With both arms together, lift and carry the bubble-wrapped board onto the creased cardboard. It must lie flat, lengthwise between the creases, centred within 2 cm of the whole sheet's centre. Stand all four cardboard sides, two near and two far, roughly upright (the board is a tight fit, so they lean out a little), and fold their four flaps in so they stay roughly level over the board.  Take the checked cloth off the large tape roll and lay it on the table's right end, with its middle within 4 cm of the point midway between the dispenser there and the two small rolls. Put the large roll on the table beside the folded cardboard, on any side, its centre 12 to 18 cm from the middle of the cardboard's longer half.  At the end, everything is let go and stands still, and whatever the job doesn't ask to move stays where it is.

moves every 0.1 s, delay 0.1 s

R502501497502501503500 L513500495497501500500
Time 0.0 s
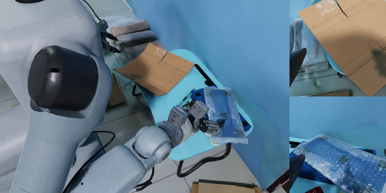C548 R563651368575526560562501422101e439628263 L472654467579559517522498403101e347614395

R504501494504502506500 L527501490494502501500
R505500492505503507491 L536499487493504500490e505515545
R505500491505503507491 L537498487493504500490e494495567
R506500491505503507493 L534502487492504502493
R504500494503502504500 L519504490495503502500
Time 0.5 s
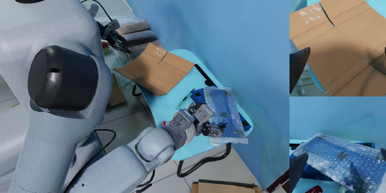C548 R565653364574531560558516420093e438629264 L488653462579561506518485403092e348615415

R504499495503502504494e504499497 L519504491496503502494
R504500494505503507494e505500497 L528503489493503501494e510487560
R506499492505503507500 L533503487493504501500
R505498495503502503500 L520503493496502501500
R505499494503502503494 L521502493496503501494e517494537
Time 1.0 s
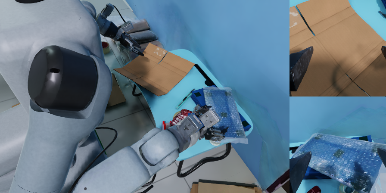C548 R567653361574534559552527419087e438629264 L500654457578563496514477404087e353611442

R505501493504502507494e505500497 L528502489494503502494e525494547
R506501491505503508495e507499495 L534502490494503501500
R505498494502502503500 L521502493496503500500
R504499495502502503493 L521502494495502501493e522492531
R504500494504502506494 L529502490493503502493e531494537
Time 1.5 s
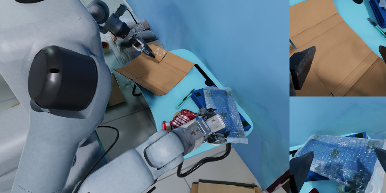C548 R568654358572538558546538419080e439629263 L513655451576563485511465407079e365612457

R506500491505503507500e508498494 L534502491494504501495
R505499493503502504500e510495488 L521502494496502501500
R505500494502502504494 L522501494495501501494e524500518
R504503492504503507494 L529502490493503501494e533499523
R506501491505503507495e508497493 L534502491494503501500
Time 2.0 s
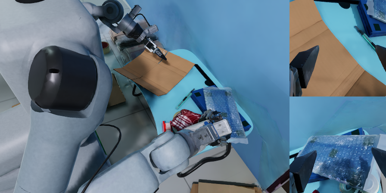C548 R570654355570541559537549421071e442629262 L527655446574562475506456411070e379612469

R505501493503502504500e512492485 L522502495496502501500
R505503493502502504494 L522502493496502501494e525500512
R504507492504503507494 L528505491494502501494e533499514
R506506490505503507500e509495490 L534505491493503501500
R505503493503502504500e513490483 L521504495495502501500
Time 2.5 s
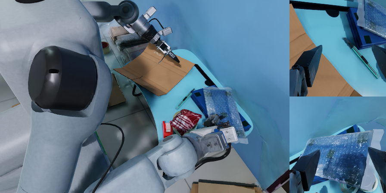C548 R572656352568543559528560425065e445628259 L541657441572560465503447416064e395614475

R504507493501502504494 L522505495495501501494
R503510493504503507494 L528508490494502501494e533499508
R505510491505503508495e509494491 L533509488493503501500e539498508
R505505493502502504500e512489485 L521506496496502501500
R504507492501502504494 L522507496496502501494
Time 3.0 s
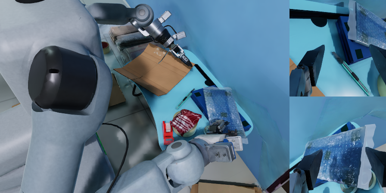C548 R574659349566546559519566427059e449625254 L554659437570557457501439421059e411616478

R502510493504502507494 L528508491494503502494e534501502
R506510490505503507500e508494492 L534509489492503502500e540497503
R506505493503502504500e511491489 L521506498496501501500
R504508493502502505494 L521508498496501501493
R503509493503502506494 L525507492494502501494e530496500
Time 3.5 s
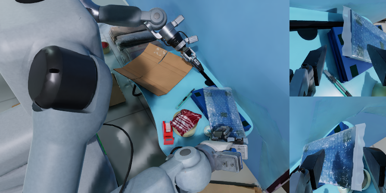C548 R575663346563549561509573432052e453622251 L566662432566553447498431428051e425616478

R505507492503502505500e507494493 L526508492495502501500e532493501
R504505493503502504500e509492491 L521507498497501501500
R502505495501501503500 L513505499
R501505496501501503500 L510504498498500501500
R502503496501501502500 L510504497497501501500e516486505
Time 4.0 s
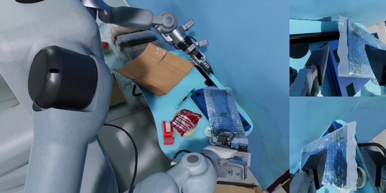C548 R576665344561551561501576436048e455620249 L576665429565550443498426433048e436614477

R503502497501501502500e507493493 L510503497e517482508
R502502498e508492492 L508504502500501501500
R501504497500501501500 L506503500
R500504498501501502500 L506503498499500500500
R500503498 L505503498498501500500e511485505
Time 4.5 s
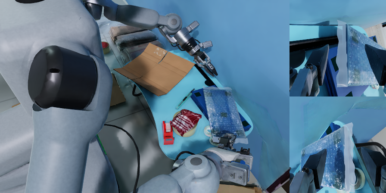C548 R577666343560551561498578437048e457619247 L580665428564549440497424435048e442610478

R501503498501500502500e505495495 L506503498e514481507
R501502498e505494495 L504504503
R501502498 L502502501
R500502499
hold
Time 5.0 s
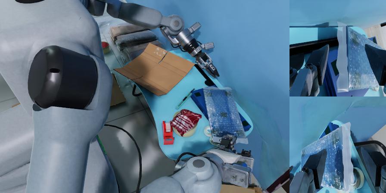C548 R577667342559551562497578438048e459618246 L581666427563548439497423436048e446606479

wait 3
R500504505 L500504495
R500509510 L500508490
R500512516 L498514483
R501514518 L497517480e507498499
R501510517 L497514481e507494500
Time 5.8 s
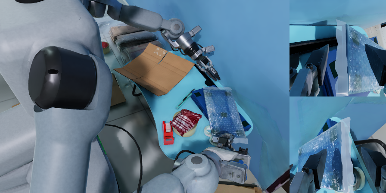C548 R577671348559552562497578438048e460621248 L582670422564547439497423437048e447607478

R501507514 L497509485
R501504511 L499503489
R501503509 L499503490
R501501505500501500486 L498503493499500501485
R501500502500501500486 L498503496499500501485e504491503
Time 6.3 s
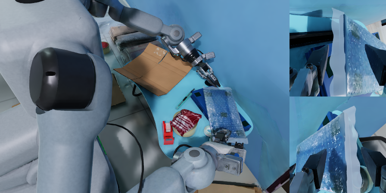C548 R578674352559552561497578438044e462624251 L581673417563548439497423436043e449606478

R500499501500500500476 L498502499500501500476e505489504
R500498501500500499483 L499501501501501500483
R500499501500500499478 L500502503501500500479
R500500501501500500485 L500502503500500500486
R500501500500500500484 L499502502500500500484
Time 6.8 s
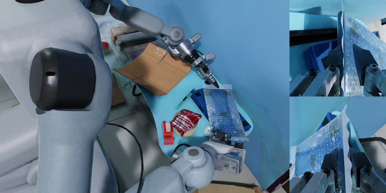C548 R578674353560551561497578438009e462625251 L581673417563548439497423437009e450604479

R500501499500500500491 L499502501500500501490e504491503
R500498499 L499499500e505488504
R500496499 L499497500
R500485499 L499486500
R501475499 L500475500
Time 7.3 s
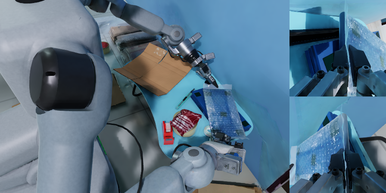C548 R577672352559552561496578438004e462624251 L581672417562549439498423437004e450601480

R502471499 L501470500
R502473499 L501471499
R501484499 L501483500
R502493499 L501492500
hold
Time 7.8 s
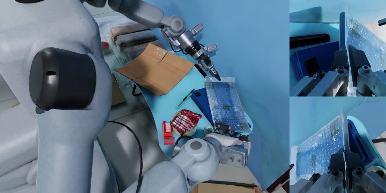C548 R578663352560551562497578438004e463623250 L581662417563548439498423437004e449597482

hold
hold
hold
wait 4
R497500506499498500497 L492500506500498500496
R494500512498496500497 L484500512500496500496
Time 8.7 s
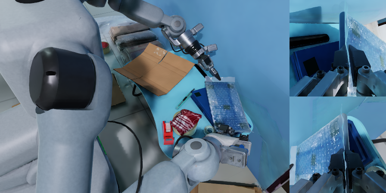C548 R577663353559552562497578437004e464623250 L580661417563548439498422437004e446597483

R491499519498494500497 L476502518500493500496
R489499522497493499497 L473501520500492500496
R489499522497493499497 L473500519500493499496
R490499523498493500497 L474499519500493499496
R489499524498492500497 L472499520500492500496
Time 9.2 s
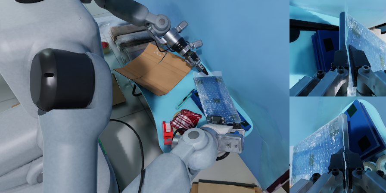C548 R572662363552555566505575434004e470623250 L567662428570548447505423437004e431595488

R489499525497492499497 L471499520500492500496
R492499517498495499497e518497499 L481499512500495500496
R492499517499495500497e519496498 L481500513500495500496
R490500521498493500497 L476499517500493499496
R487500526497492500497 L470501520500492500496e462495499
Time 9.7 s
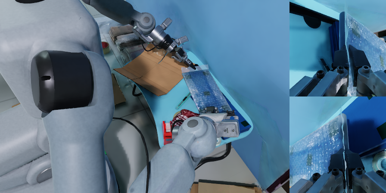C548 R567662374544557570514572432004e479623251 L554662437576548456513423438004e416591490

R492500517498494499497 L480500512500495500496e475498498
R493499519499494499497e519498503 L481499513500494500496
R490500524497493499497e525499505 L475499517500493500496
R486500528497492499497 L470500519500492500496
R491499519499495499497 L480501512500494500496
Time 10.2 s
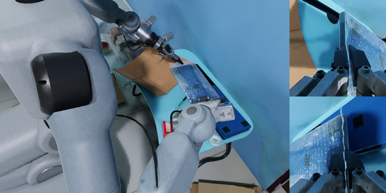C548 R562662385536560572523568431004e489624254 L541662446581548466520423440004e401586490

R491500519499494499497 L479501512500494500496
R488501524497492499497e525501511 L474500515500493500496
R485499530498492499497e529500513 L469502519500492500496
R491499520498495499497 L480501511500495500496
R490502520498494500497 L479503511500495500496
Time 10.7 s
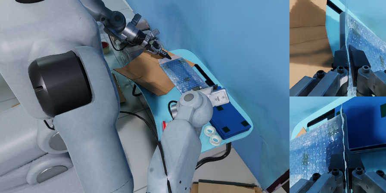C548 R556662395529562573532566432004e498626260 L530662454584548475527423442004e389578488

R489502526498492499497 L474503515500493500496
R485502531499491499497e525502518 L468505518499491501496
R491502520499495500497e524494509 L480503511499494500496
R490504520499494499497 L480506510500495500496
R487507526498492499497 L474507513500493500496
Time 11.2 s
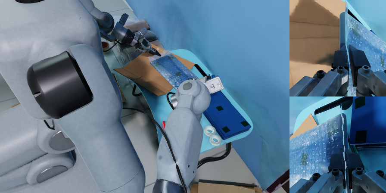C548 R551663406522564574541563434004e507627267 L518662462587547485533422446004e381571486

R483508532499491500497 L467511517500492501496
R490505521499495500497e520495513 L480507510500495501496
R490506521499495500497e523492512 L480508510500495501496
R488507526499492498497 L475507513499493499496
R483509532499491499497 L467512516499491500496
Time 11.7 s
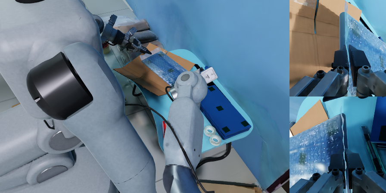C548 R545667419513565575550561438004e515627276 L505666470588547496539422451004e376566483

R489506521499494500497 L479509509500495501496
R490507519500495500497e520492513 L482509508500496501496
R490509521500494500497e523489514 L481509510500495500496
R488509521499494500497 L479511510500494501496
R490507518500495500497 L483509508500495501496
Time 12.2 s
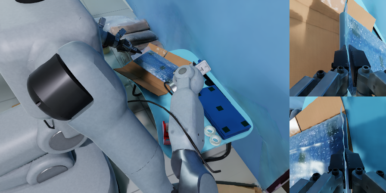C548 R540670430506566575556560443004e522627284 L494670476588548505545423455004e374562482

R493504512500497500497e513493509 L489506505
R494504510500498500497e515489507 L491506503500498500496
R496503510500497499497 L493504503
R495504508 L493505502500498500496
R496502508500498500497 L494504502
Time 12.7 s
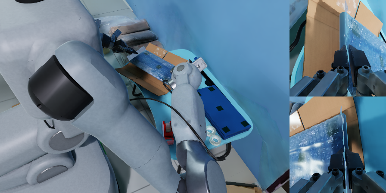C548 R537673435503566575559559445004e527625289 L490672479587548509547423457004e374562482

R496502507e512491506 L494505502
R496502507500498500497e514488505 L494504502500499500496
R496502507 L494503501
R497503506500498500497 L495503501500499500496
R498501505 L497503500
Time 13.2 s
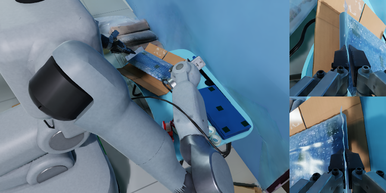C548 R536674438501566575560560447004e530623291 L487674481587548511548423458004e374561482

R499500502e504496501 L499502499
Re504496500 L499502499
L500501498
L500501498
L500501498
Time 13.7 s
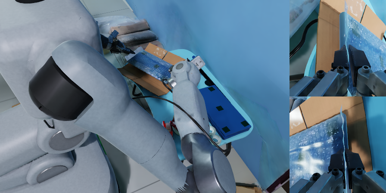C548 R535674438500566575561559447004e531622292 L487674481587548512548423458004e374562482

L500501498
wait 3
R500505500 L500506498
R500510499 L501511497
R500515498 L500514497
R499517499 L500515498
R499513499500500501514e503497500 L500512499499500500509
R498508500e505495501 L499507499
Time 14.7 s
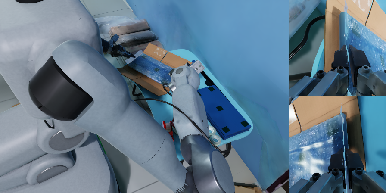C548 R536680438500566575560560448006e531622292 L487680480587548511548423458004e376566483

R501503499500500500511 L498502501500499500514
R502504497 L497501504500499501512
R507503492 L492501508500499501509
R511502489 L487501513
R512500488 L486500515501500501500
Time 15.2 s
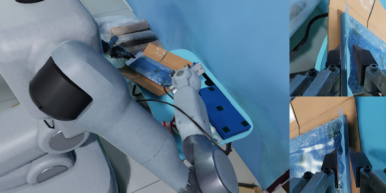C548 R538680436500565576560560448016e532620290 L486680481587547511547422459016e376565483

R510498490e507488492 L487499515502501501500
R504490491e507487492 L494493516504506502510
R499483492 L499488517506510503510
R487481490500499500493 L506483522509512502516
R480482487500499500493 L508485521510514502512
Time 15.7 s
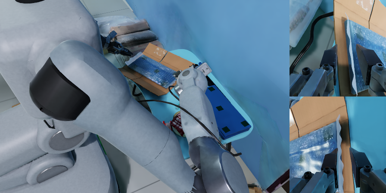C548 R540674431500566575560560448015e534616285 L483677485586550501543427446029e373561482

R472488485500499501492 L509488521510514502517
R466492484 L509490521509513502512
R476497488 L506494516506507501507
R474499490501499501495 L507495515506507501512
R470500487502500502500 L509497511507512503511
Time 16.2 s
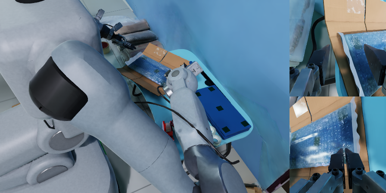C548 R529669426500564577560561449000e531614279 L486675490583555488531437429048e373560481

R471502488 L510495515506508501507
R471503490501499503500 L509496515506507501512
R467504490502500504500 L509500511507511502511
R469505489502499504500 L511497513506508500507
R468505491502499504500 L510498514506508501512
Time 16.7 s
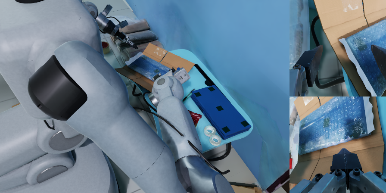C548 R514670421496561579557567452000e527615273 L491674494578559479519446418065e375564483

R466507491503500504500 L510501512507512503510
R469507492502499504500e485509491 L511498513506508501507
R471511494501499504500e484511494 L512499514506508501512
R472512499502500504500 L511503511507511502511
R475511499502500504500 L513499511505507500507
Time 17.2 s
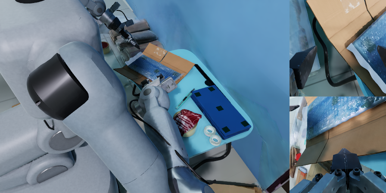C548 R501673419493556582553572455000e521618270 L495676496570565470502456410083e379569485

R481512500501500503500 L509501511505506501512
R484513502501500503500 L508503509505507501510
R484513502501499503500 L511501509504506500507
R488512500500500502500 L508501509504505501500
R491509500 L506499508503503500500
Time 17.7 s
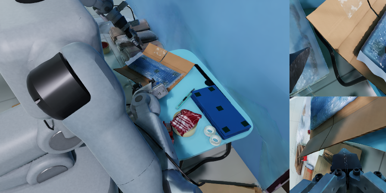C548 R494678420491554584550575457000e518622270 L499679498564569467492463407094e384575487

R492507501500499502500 L506498506502502500506e502508500
R494507501 L505500506502502500506e502508500
R494509500500500502500 L505500504501502500505
R493508501 L503501505502502500500
R494509501500500501500 L505499506502502500500
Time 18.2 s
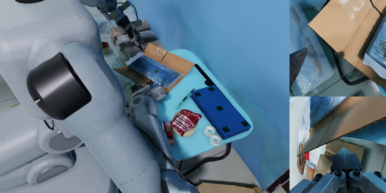C548 R492680421489552584548577458000e516624271 L501680498561571465487466407100e387578487

R494507502501500501500 L505499505502502500500
R495506500 L504498505
R496504498 L502498504
R497503498 L501498504
R497502499 L501498504
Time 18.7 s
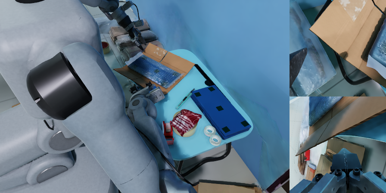C548 R491681422489551585547578459000e516625272 L502680499560571465485467407100e388579488

R497502499 L501498504
R498503498 L501498503
R498502499 L502498502
L501498502
L501499502
hold
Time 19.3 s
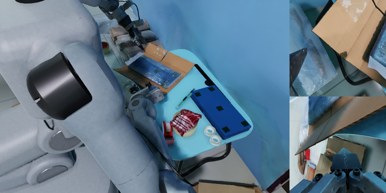C548 R490682422489551585547578459000e515625272 L502680500561571465485467407100e388579488

hold
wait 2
R503503504 L504503496
R507506509 L507506493
R512505512 L511506489
R514503513 L511506487
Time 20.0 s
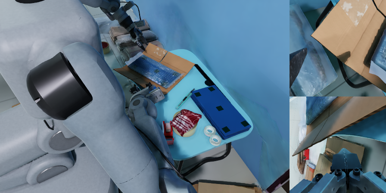C548 R492684424488552585547578459000e516626274 L505681498561571466486468406100e389580488

R512499511 L509502488
R509496509 L506499490
R509491508 L500493492
R509486509 L496488491
R510481511 L492484490
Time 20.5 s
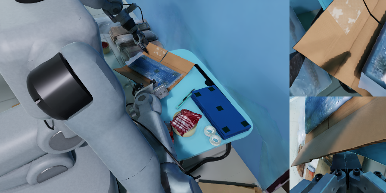C548 R496683428489552584547578458000e518627278 L507679493561571466486467407100e388579488

R510479512 L491483487
R512480514 L489483484
R513482516 L487485481
R516487519e502505514 L485490478
R519493520e502507516 L484495476
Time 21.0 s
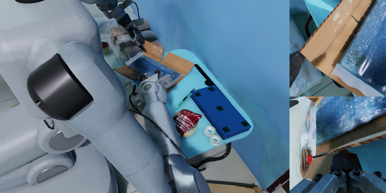C548 R500675435488552585547578459000e520628283 L501671487561571466486468406100e381572486

R521500520 L484502475
R522504521 L484506476
R520507519 L485510478
R518508517 L486513481
R515510514 L487514483
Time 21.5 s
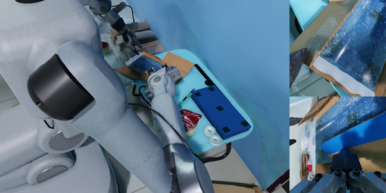C548 R509677445488552585547578459000e522630291 L495674477561571466485468406100e377567484

R514510512 L488513486
R510507507 L492509491
R507504504 L494507494
R499497498 L499500502500501500493
R494492494 L502494508500501500493
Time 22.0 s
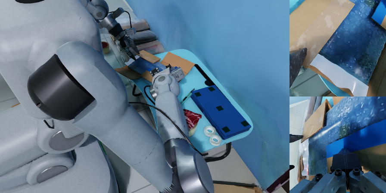C548 R512680448489552585547578459000e522631293 L492677473561571465485467407099e377567484

R485490485 L513491519499503499474
R479491479500499501500 L522490525498505498478
R482494483e491501484 L517494523499503499485
R483496485500498501500e490502485 L518499523499503498470
R479499481499498501500 L524503521497506498473
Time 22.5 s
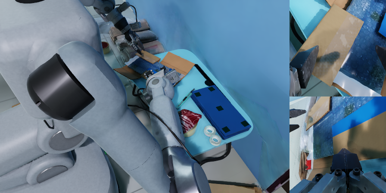C548 R504678440487552584547578459000e519631287 L500673481559568458477464410065e384575486

R476501477 L530503525496507497482e532539506
R470501481499498501500 L531505526498504498469e531537504
R466503484499497502500 L530510524499500499473
R467503486499498502500 L529510517499501500483
R468504494 L527509513500500500481
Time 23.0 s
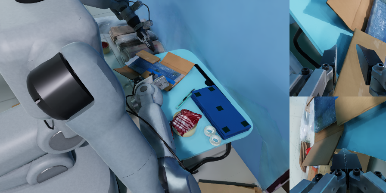C548 R489680431483554582547578459000e515631281 L516676490557564449468460414022e399589488

R470503503499499501500e485513505 L523509510501499500485
R473501507e486513508 L517510506500500500491
R480501505 L514508504
R485501506 L509507504501500501494
R489501507500499501500 L505506503501500501494
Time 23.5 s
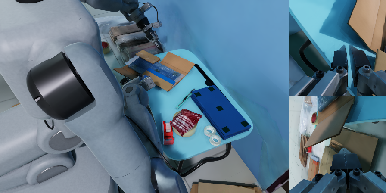C548 R477681433482555582547578458000e510636283 L525680492558564449468461414001e409595488

R492501507 L504505501
R495501505 L502505500
R496500505 L502503500
R497500505 L502503500
R496501504 L502503499e501506498
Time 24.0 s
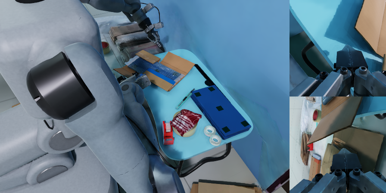C548 R474682435481555581547578459000e508638287 L528681493558564450468461414000e412597488

R496501504 L502504499e501506498
R497501503 L501503499
R499500502 L499503500
L498503500
L499502500
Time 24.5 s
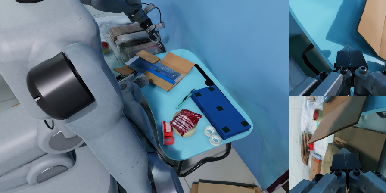C548 R473682437481555581547578459000e507639288 L528681492557564449468461414000e413598488

L499502499
L498502499
L499501499
L499501500
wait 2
R504503504 L504504497
R507506508 L508507493
R511505511 L512507488
R512503512 L513505488
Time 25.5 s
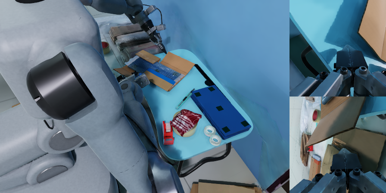C548 R474684439481555581547578458000e508639290 L531683490557565450468461414000e414599487

R511499511 L509501489
R509495509 L506497491
R509489509 L500491491
R509485509 L495486491
R511481512 L491483488
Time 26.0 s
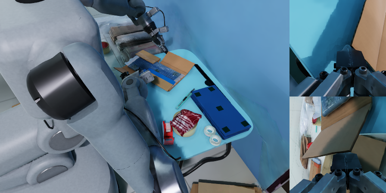C548 R478682443481555581547578458000e510640295 L532681486557565450469461413000e412599487

R511479513 L490483484
R513481516 L487485480
R515484518e502502515 L486487477
R518492520e501503517 L485491475
R521497521 L485494474
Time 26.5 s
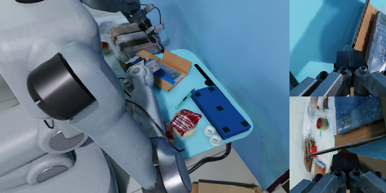C548 R484674451480555581547578459000e512640301 L526675478558565450469461413000e402593488

R521503521 L485500474
R520506521 L485503475
R517509518 L487507478
R516510516 L488510481
R513510512 L490510485
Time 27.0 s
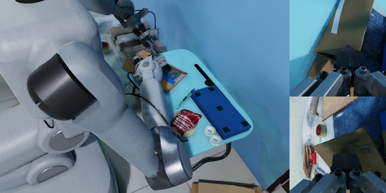C548 R492678461480555581547578459000e514640309 L519677468558565450468461413000e395590487

R511509509 L491510488
R507505505 L495505493
R503501502e509495502 L497501496
R496495497e508495497 L499493502500499500518
R492491492 L499487505500499500518
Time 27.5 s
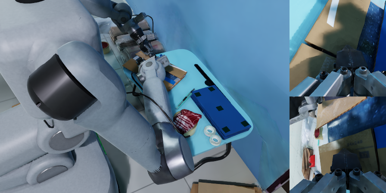C548 R494680462481555581547578458000e515639311 L517679465557565450469461414003e393589487

R487490490 L500485508501499502533
R484492489 L501484510501499504524
R485496488 L501487513502498506534
R485498489 L500491515504497508524
R486501490 L500494514504497507534
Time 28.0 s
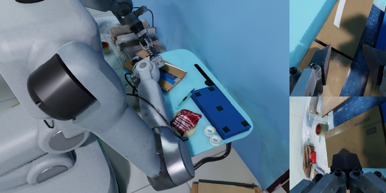C548 R488677457481555581547578458000e514639307 L515674471552572454476461411053e392587487

R486502490 L500494513503497506523
R487505491 L496500512502498504531
R487507492 L495504509501500501521
R490510495 L492513507500500501520
R494513498 L491520505500499501511
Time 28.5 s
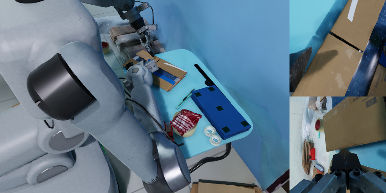C548 R481680454481555582547578459000e511641305 L513675476549576458480462409095e393586488

R500513502 L491520500500500500506
R503511505 L492517495e500496501
R505504507 L492507493e498492501
R507499508 L492499493
R508494509 L494493491
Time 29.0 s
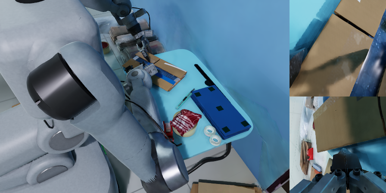C548 R482684456481555581547578458000e511641306 L509681475549577458480463409100e392584488

R509493508 L493492489
R509493508 L493493489
R509494507 L494493491
R507496505 L497495494
R505496503 L499497496
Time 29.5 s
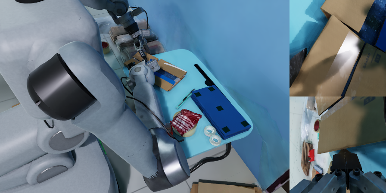C548 R484683458480555581547578458000e512641308 L507678471549577458480463409100e389581487

R503497501 L500499497
R502497500 L501499499
R502497489 L512499501
R501497479501501499500 L522499504
R508500472502502499500 L531499499e525511505
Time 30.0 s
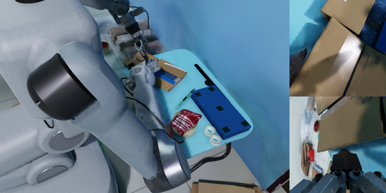C548 R485682454482555581547577458000e512640304 L510678471548577457480462410100e392583488

R513500471503502499500 L534501495e527511505
R517502472501502499500 L532503489
R520500476502502499500 L529504484
R525500478503503498500 L528506481
R526503479501503498500 L525504479
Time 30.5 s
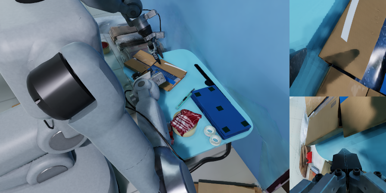C548 R494684441487552584547578459000e514636290 L526680465548577458480463409100e403589489

R522502485 L520502480
R522501490501501500500 L515503481e515500502
R519500498 L506500482e509493503
R515499504 L498499486
R510495508 L494495490
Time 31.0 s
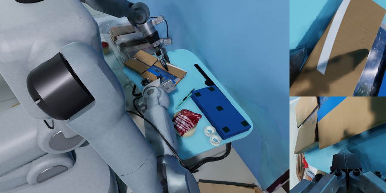C548 R503685437488552585547578459000e515633284 L531681457549577458480463409100e409591490

R508493508e499503506 L493493490
R508493508e499503506 L493492489
R508493508 L493492489e497487503
R507495506 L495494492e500486504
R506495504 L497496495
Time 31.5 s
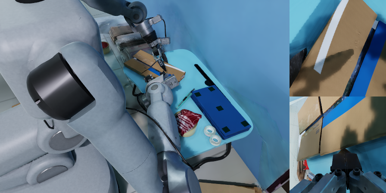C548 R505683440488552585547578459000e515633287 L528678453549577458480463409100e406588490

R504496503 L498498496
R504496502 L499498496
R502492498 L502495499
R499488494 L504491502e506489503
R498473488 L508476503e506484504
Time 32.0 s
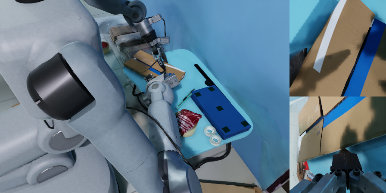C548 R506681439489552585547578458000e516632286 L528676453548576457480462410101e406585491

R497463485 L511463505
R500459487 L511459503
R501461491 L510461499
R502475496e499497495 L506477499
R501489500e497501498 L503491499e502492501
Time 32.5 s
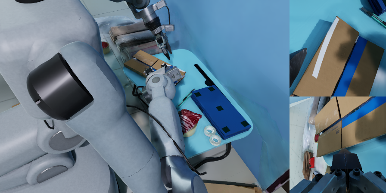C548 R506665433489552585547578459000e518629280 L533660454549576458480463409101e408579492

R499498500 Le502495501
hold
hold
hold
hold
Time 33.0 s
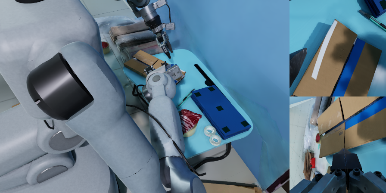C548 R506665433489552585547578459000e518628279 L533660454548577458480462410101e408578493

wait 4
R507499488496500497514
R514497475493499493510
R520493470492499491523
R519492470491499491516
R518492471492499490511
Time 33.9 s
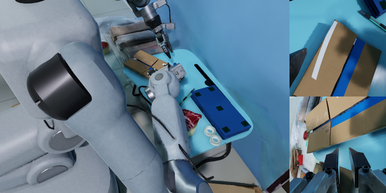C548 R512664421493563577555567450022e521622274 L533660454548576458480462410101e408578493

R519492471492499490518
R519493470491499491516
R519492470491499491511
R519494470491500491518
R519496470492500491516
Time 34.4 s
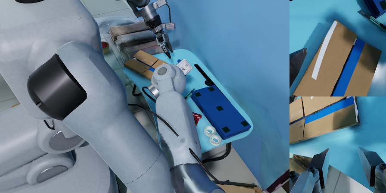C548 R521662405504576565565548441044e525612267 L533660454548576458480462410101e408578493

R519498470492499491511e510472487
R519500469491499491519e511471488
R519502469490499491516
R518503470491499491511
R518504470491499491518
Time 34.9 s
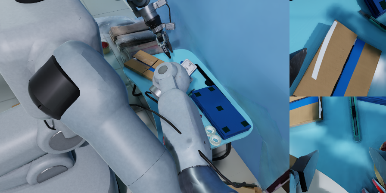C548 R531662389516584552572526436070e528601261 L533660454548576458480462410101e408578493

R516504472492499492516
R514502477493499493511e504480493
R512502481494500495500e506481495
R508501489497500497500
R506501491498500497510
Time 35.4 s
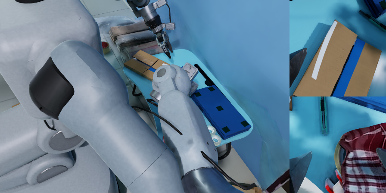C548 R537664378524587542575511434085e528594258 L533660454548576458480462410101e408578493

R506501490497500497510
R505501490497500497508e504488498
R505501492498500498500e505487499
R505500493498500498500
R505500493498500498500
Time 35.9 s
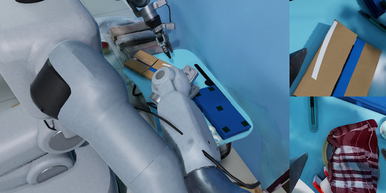C548 R539665374528588539575505434096e529590257 L533660454548576458480462410101e408578493

R505500493498500498500
R505500494498500498500
R503500497e503492500
R502500499e503492500
R502500499
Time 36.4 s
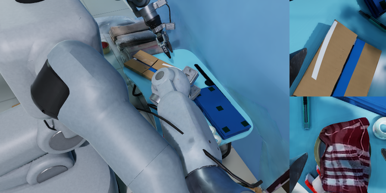C548 R540665372529588537575502434096e530589256 L533660454548576458480462410101e408578493

hold
R502499499
R502499500
hold
hold
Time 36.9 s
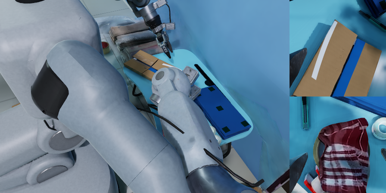C548 R540665372530588537575502434096e530588257 L533660454548576458480462410101e408578493

hold
R499507500
R499513499500502500500
R496519498500503501500
R497520499
R497516499499501501500
R498511499e504500505
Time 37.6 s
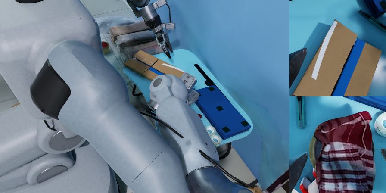C548 R540672372531588536573502432096e530590257 L533660454548576458480462410101e408578493

R499506500500501500466e504497503
R500502500500500500466
R499500500500500500475
R498502499499500500479
R498502499499500500480
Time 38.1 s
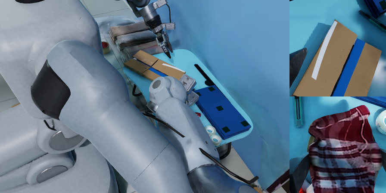C548 R540673372532588536573502431082e531590258 L533660454548576458480462410101e408578493

R498503499500499501480
R498504499
R498505498
R497508498
R497510498
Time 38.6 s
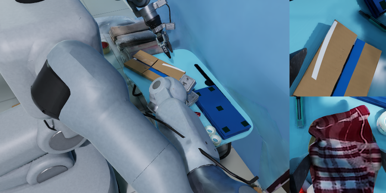C548 R540673373532587537573502432082e531590258 L533660454548576458480462410101e408578493

R496512497
R496513497
R496512496
R495511495e503499503
R495510495e503499503
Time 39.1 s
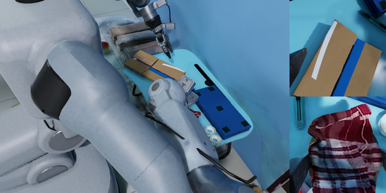C548 R541674373533587538573502432083e531591259 L533660454548576458480462410101e408578493

R495510495498500502490
R495510495498500502490
R495503494498500502490
R495497494498500502490
R495482495498500502490
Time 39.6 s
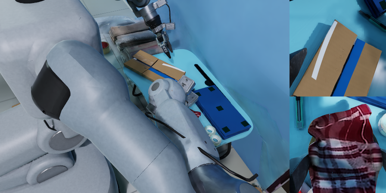C548 R540673373531588537573502432083e531589259 L533660454548576458480462410101e408578493

R498468498
R502462503
R502466502501500498460
R502479502500500499460
R502491502500500499460
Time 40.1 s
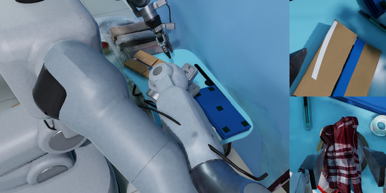C548 R539660371530589535573502431035e532585258 L533660454548576458480462410101e408578493

R501497502501500499465
R500499501501500499478
R499500500500500500492
hold
hold
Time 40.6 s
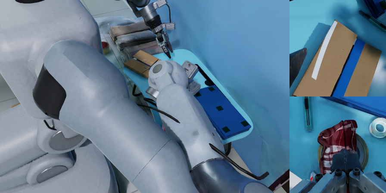C548 R539660372531588535573502431000e532585258 L533660454548576458480462410101e408578493

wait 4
R500501500500499500514
R500502501500499500512
R500505500500500500532
R500506501500500500524
R499507501500500501537
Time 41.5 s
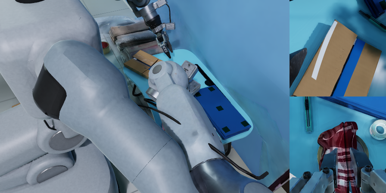C548 R539661372531588536573502432030e532585258 L533660454548576458480462410101e408578493

R500506501500500501526e505497505
R500510501499501500532e506498506
R501511503500500500520
R500513503500500500512
R502514500
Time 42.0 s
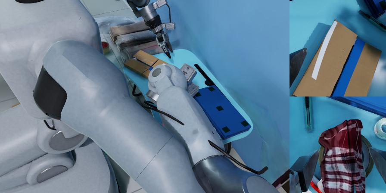C548 R540665374531588536573502431071e534586260 L533660454548576458480462410101e408578493

R499513500
R500511500
R499508500
R500508500
R500508501
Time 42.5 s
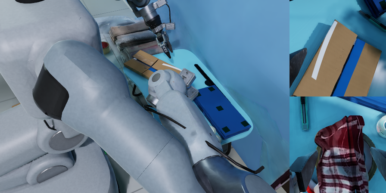C548 R540669374532588536573502431071e534587261 L533660454548576458480462410101e408578493

R500509500e503497503
R500507500e503495502
R501503500
hold
hold
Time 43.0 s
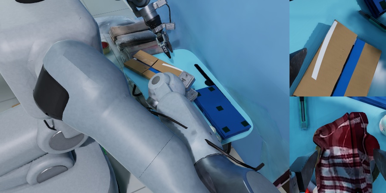C548 R539671374531588536573502431071e535587262 L533660454548576458480462410101e408578493

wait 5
R501503499
R501505499
R501507498
R500509497499500501495
R500508497499500501486
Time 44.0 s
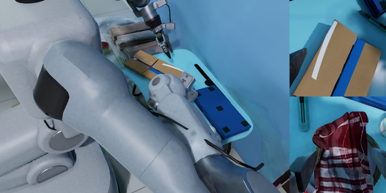C548 R540672375531588537573503432072e535587262 L533660454548576458480462410101e408578493

R500507495499500501487
R501507494498501500485
R502507492498501500489
R502507492498501500492
R503507491
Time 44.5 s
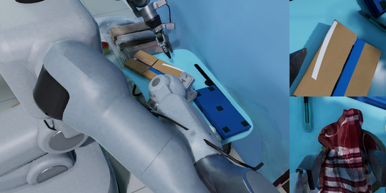C548 R539673376530587538574504433055e535588262 L533660454548576458480462410101e408578493

R503507491497502500500
R503507491497501500500
R503507491
R503507491
R503506491
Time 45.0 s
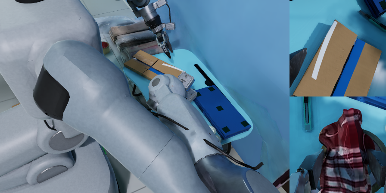C548 R539673376530587538574504433054e535587262 L533660454548576458480462410101e408578493

R503506491
R503507491
R503507491
R503506491
R503506491
R503507491
R503507491
R503506491
R503506491
R503507491
R503507491
R503506491
R503506491
R503507491
R503507491
R503506491
R503506491
R503507491
R503507491
R503506491
R503506491
R503507491
R503507491
R503506491
R503506491
R503507491
R504505490
R505503489
R506504488
R506504488
R505507489
R504509491
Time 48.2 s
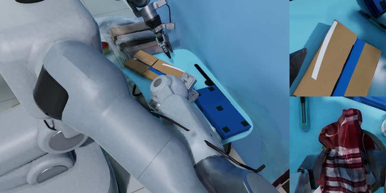C548 R540672375530587538574504433054e534587261 L533660454548576458480462410101e408578493

R503509492
R503508491
R503508491
R503508491
R503507491
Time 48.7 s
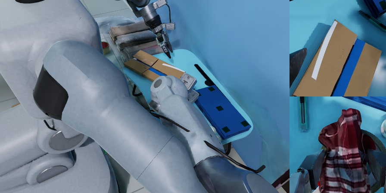C548 R541673375530587538574504433054e534586261 L533660454548576458480462410101e408578493

R503507491
R503507491
R503507491
R502507491
R502507491
R503507491
R503507491
R502507491
R502503491
R503499491
R503499491
R501501494
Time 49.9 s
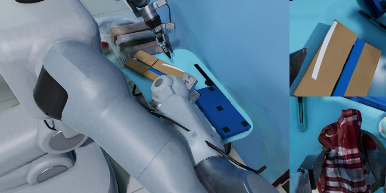C548 R541672374531588537573503432054e534586261 L533660454548576458480462410101e408578493

R500502496
R500502496
R500502496
R500502496
R500502496
R500502496
R500502496
R500502496
R500502496
R500502496
R500502496
R501500496
R502498496
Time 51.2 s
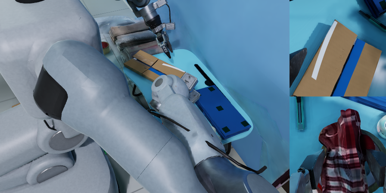C548 R541672374531588537573503432053e534586261 L533660454548576458480462410101e408578493

R503496497499501500495
R504495498499501500495
R503496499500500500460
R502498499500500499460
R502500498500500499461
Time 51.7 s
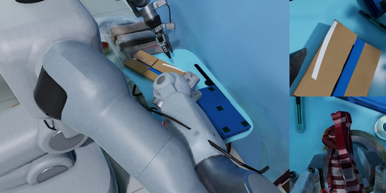C548 R543671373531588536573502432024e534585260 L533660454548576458480462410101e408578493

R499500499500500500476
R498500499500500501478
R498500499500500501478
R499500500500500500479
R499497500
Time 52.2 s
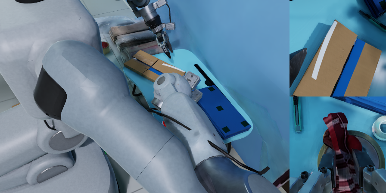C548 R543671373531588536573502431021e534585260 L533660454548576458480462410101e408578493

R499495500
R499489501
R501483501500500500490
R502473502501500499490
R503466502501500499491e502484497
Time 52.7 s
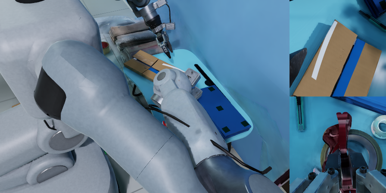C548 R542665372530589535572502431010e534583259 L533660454548576458480462410101e408578493

R502467503e503484498
R503470503
R502482502
R503492502
R501498500
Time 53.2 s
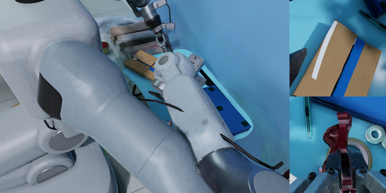C548 R542655373530588535573503431010e534577258 L533660454548576458480462410101e408578493

R501498501
R501498501
R501498501
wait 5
R508500495500498500491 L502500487501501500495
R516500489500496500491 L505500474503502499495
R524501484500497499491 L507498461504504498488
R524501484500497499491 L507498459504504497490
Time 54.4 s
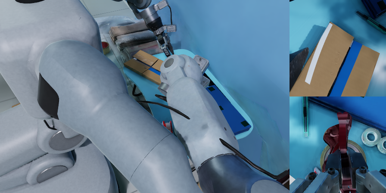C548 R547654370529588538576503436010e530575253 L534660447549578461478467408094e411578493

R524501484499497500491 L507498460503504497494e517496502
R524500484499497500491 L506499460503504498489e520494502
R525500484500497499491 L507498462504504498490
R525501484500496500491 L507498461504504498493
R522501486499497500491 L507499461504504498490
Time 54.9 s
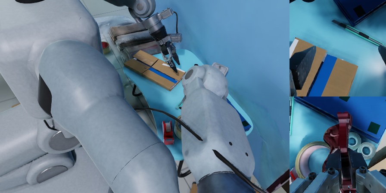C548 R557654363525588540582503443010e523569246 L539659428550579464472475407079e420579493

R521501485499498499491 L506499460503504497491
R518501487500498500491 L505500461503504497494e529495498
R513501490 L505502461504504498489e533493497
R508501494 L506502463505504498491
R504501497499500500491 L506502462504504498494
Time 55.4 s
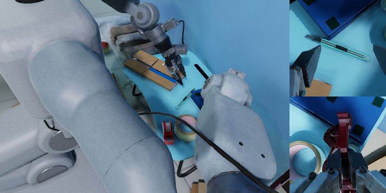C548 R564654358524588541583503445010e521562245 L542660410552579467466484407063e435579491

R503501498 L506504462503504498490
L505506462503503498491e538499489
L505507463504503499494e540496487
L505506465505504498489
L507505469504503498490
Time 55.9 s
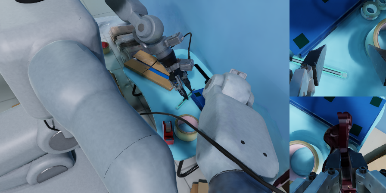C548 R565654358524588540583502445010e521561245 L546662391553579470460492409051e452581486

L504506474503502499493
L504505479502502499500e525495488
L502504486e518489492
L503502491502501499495
L503502491502501499495
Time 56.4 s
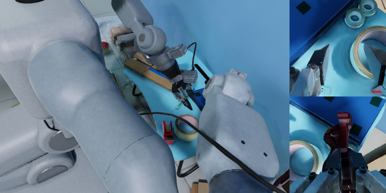C548 R565654358524588540583502445010e522561245 L548664382554579472458496409043e463580480

Re501493501 L502502490
Re501492501 L502503493e512492494
L501503493e512490494
L502501494502501499500
L502501494
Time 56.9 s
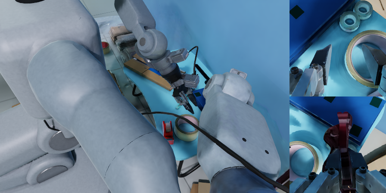C548 R565654358524588540583502445010e522560246 L548665378554579472457498410040e468579477

L502501494
L502501496
L501501498e505495497
Re501494501 Le504495498
Re500494501
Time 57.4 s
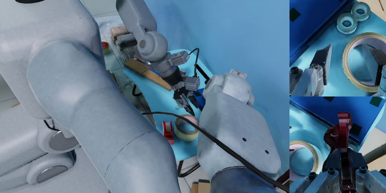C548 R565654358524588540583502445010e522559246 L549665376554579472456499410040e471578476

hold
hold
hold
hold
hold
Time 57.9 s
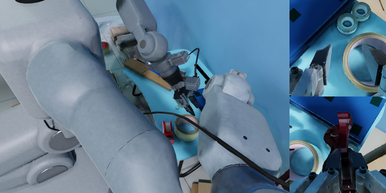C548 R565654358524589540583502445010e522558246 L549665376554579472456499410040e471578475

hold
hold
hold
L499510500
L499519500
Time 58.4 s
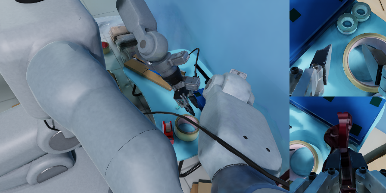C548 R565654358524588540583502445010e522558246 L549665376555579472456499410040e471578475

L497527500
L498526500
L498518500
L499514500
L500514499
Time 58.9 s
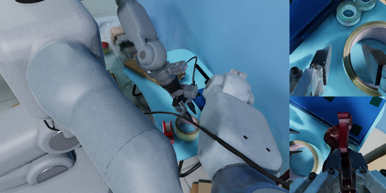C548 R565654358524588540583502445010e522558246 L549675376555579472456499410040e471583474

L499511500
L499504500500500500460
L500500500500500500460
L499501500500500500472
L499501500500500500488e497505501
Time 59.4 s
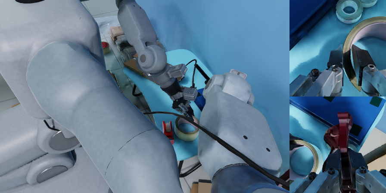C548 R565654358524588540583502445010e522558246 L549678376555579472456499410012e472584473

L499501500500500500488
L499501500500500500488
L499496500
L499491500
L500484500
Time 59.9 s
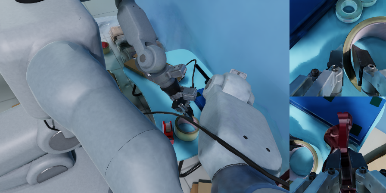C548 R565654358524588540583502445010e522558246 L548677376554580472456499410012e471584474

L503479500
L503485500
L503493500
L502497500
L502497500
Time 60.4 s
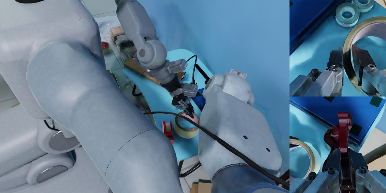C548 R565654358524588540583502445010e522558246 L548673376554579472456499410012e471582475

L502497500
L502497500
L501498500
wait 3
L497490506
L494480512
L490479521
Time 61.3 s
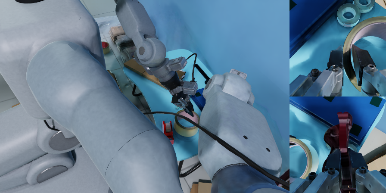C548 R565654358524588540583502445010e522558246 L547669379555579473457499410012e467580477

L485485526
L484491524
L483496524
R499500500e501492502 L482499527
Re501491502 L481502532
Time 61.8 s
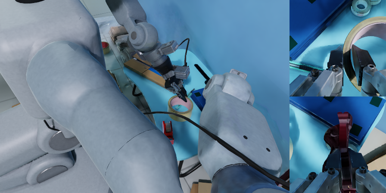C548 R565654358524588540583502445010e523558246 L540664392555579472456499410012e454574486

L487502518
R495502503 L487504518
R490505504 L484505524
R487506505 L482508532
R479510508e511485512 L482512529
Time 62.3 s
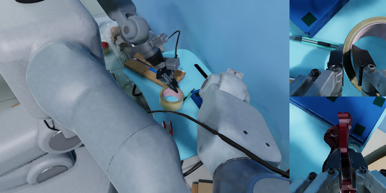C548 R562655360525588540583502445010e525555249 L533665405555579472456499410012e439571491

R472513511e517482518 L482516528
R474511509 L485515523
R476516508 L490518516
R475523508 L493523511
R482517503 L494519507
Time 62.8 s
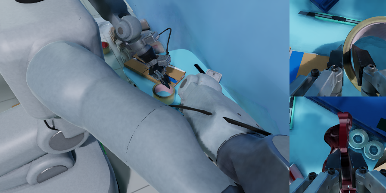C548 R550663366525588541583502445010e533552257 L527673415555578472456499410012e429571493

R492522498 L496514504
R499531498 L499511500
R499526495 L498510499
R502523493 L499506499500500501504
R504525495 L499503499
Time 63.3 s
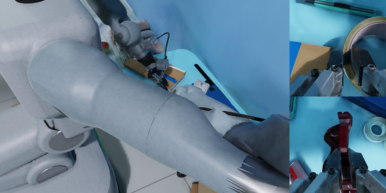C548 R547674368524588541584503445010e540555265 L526678417555579473456499410012e429572493

R503524494499500499506 L499503499500500501514
R503519493e505507506 L499502499500500501512
R503513493499501500514e502505503 L499496499500500500518
R504508495499501500508 L499489500500500500512
R505502496499500499521 L496476501500500500519
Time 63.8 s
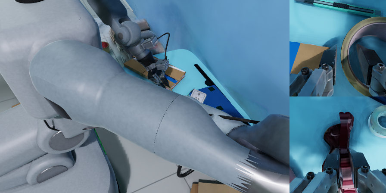C548 R547682367523588541584503445019e543558268 L526676416554579473456499410031e428572493

R504499496499500499515 L495466502500500500514e477491502
R503498496499500499511 L497475500499501500508e483494502
R503489496499500499505 L494475497499501499537
R504481496 L487471499500500500536
R504474497500501499505 L489474497500500499540
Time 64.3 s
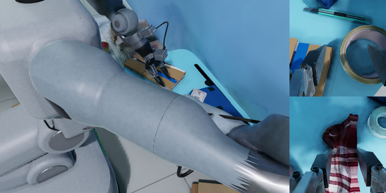C548 R547679367523588541584503446035e541557266 L522663417554580472456499410072e420568494

R504473497 L494484497500500499528
R504476498e487494483 L495492498500500500517
R504480498e489497486 L497493499500500500507
R503489498 L498496499e502490500
R503491499500500499535 L499498500e504489500
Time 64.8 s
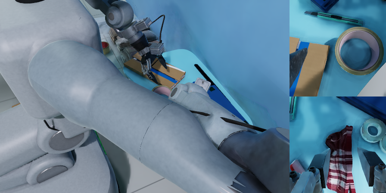C548 R547669367524588541584503445038e536555260 L520657416555579472456499410100e415565494

R503491498499500499535
R503490498499500499525
R503491498500501500508 L500499498
R503492498 L500499498
R503493499
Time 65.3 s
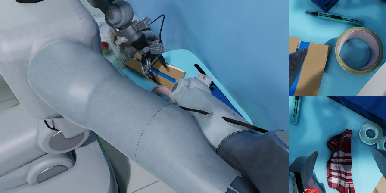C548 R547665367524588541584503445073e535555258 L519657416554579472456499410100e416563494

R502495498 Le505491500
R503496499499500499528 Le506489500
R504496499499500499528
R503497499500500499520
R502499498500500499505
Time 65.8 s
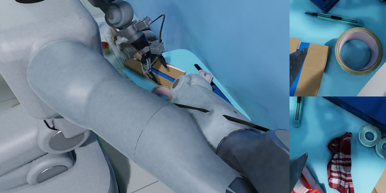C548 R548663368524588541584502446101e535554258 L520657416555579472456499410100e417561494

R502499498e501492503
R502500497e502492503
R502500497
R501500498
hold
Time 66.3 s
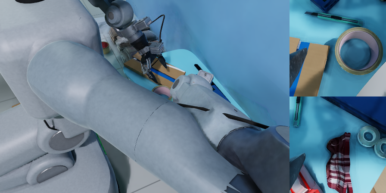C548 R548663367524588541584502446101e535553258 L520657416554579472456499410100e417560494

hold
hold
hold
hold
hold
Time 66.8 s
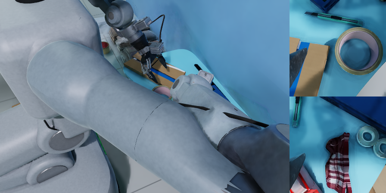C548 R548663367525588541584502446101e535552259 L520657416554579472456499410100e417560494

hold
hold
hold
hold
hold
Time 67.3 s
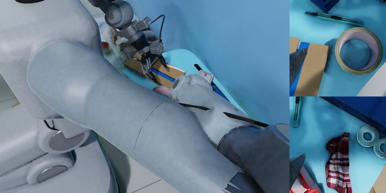C548 R548663367525588541584502446101e535552259 L520657416554579472456499410100e417560494

hold
hold
hold
hold
hold
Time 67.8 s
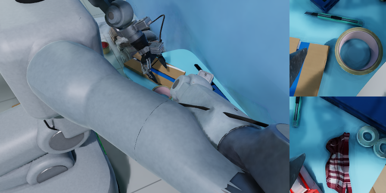C548 R548663367525588541584502446101e535552259 L520657416554579472456499410100e417560494

done
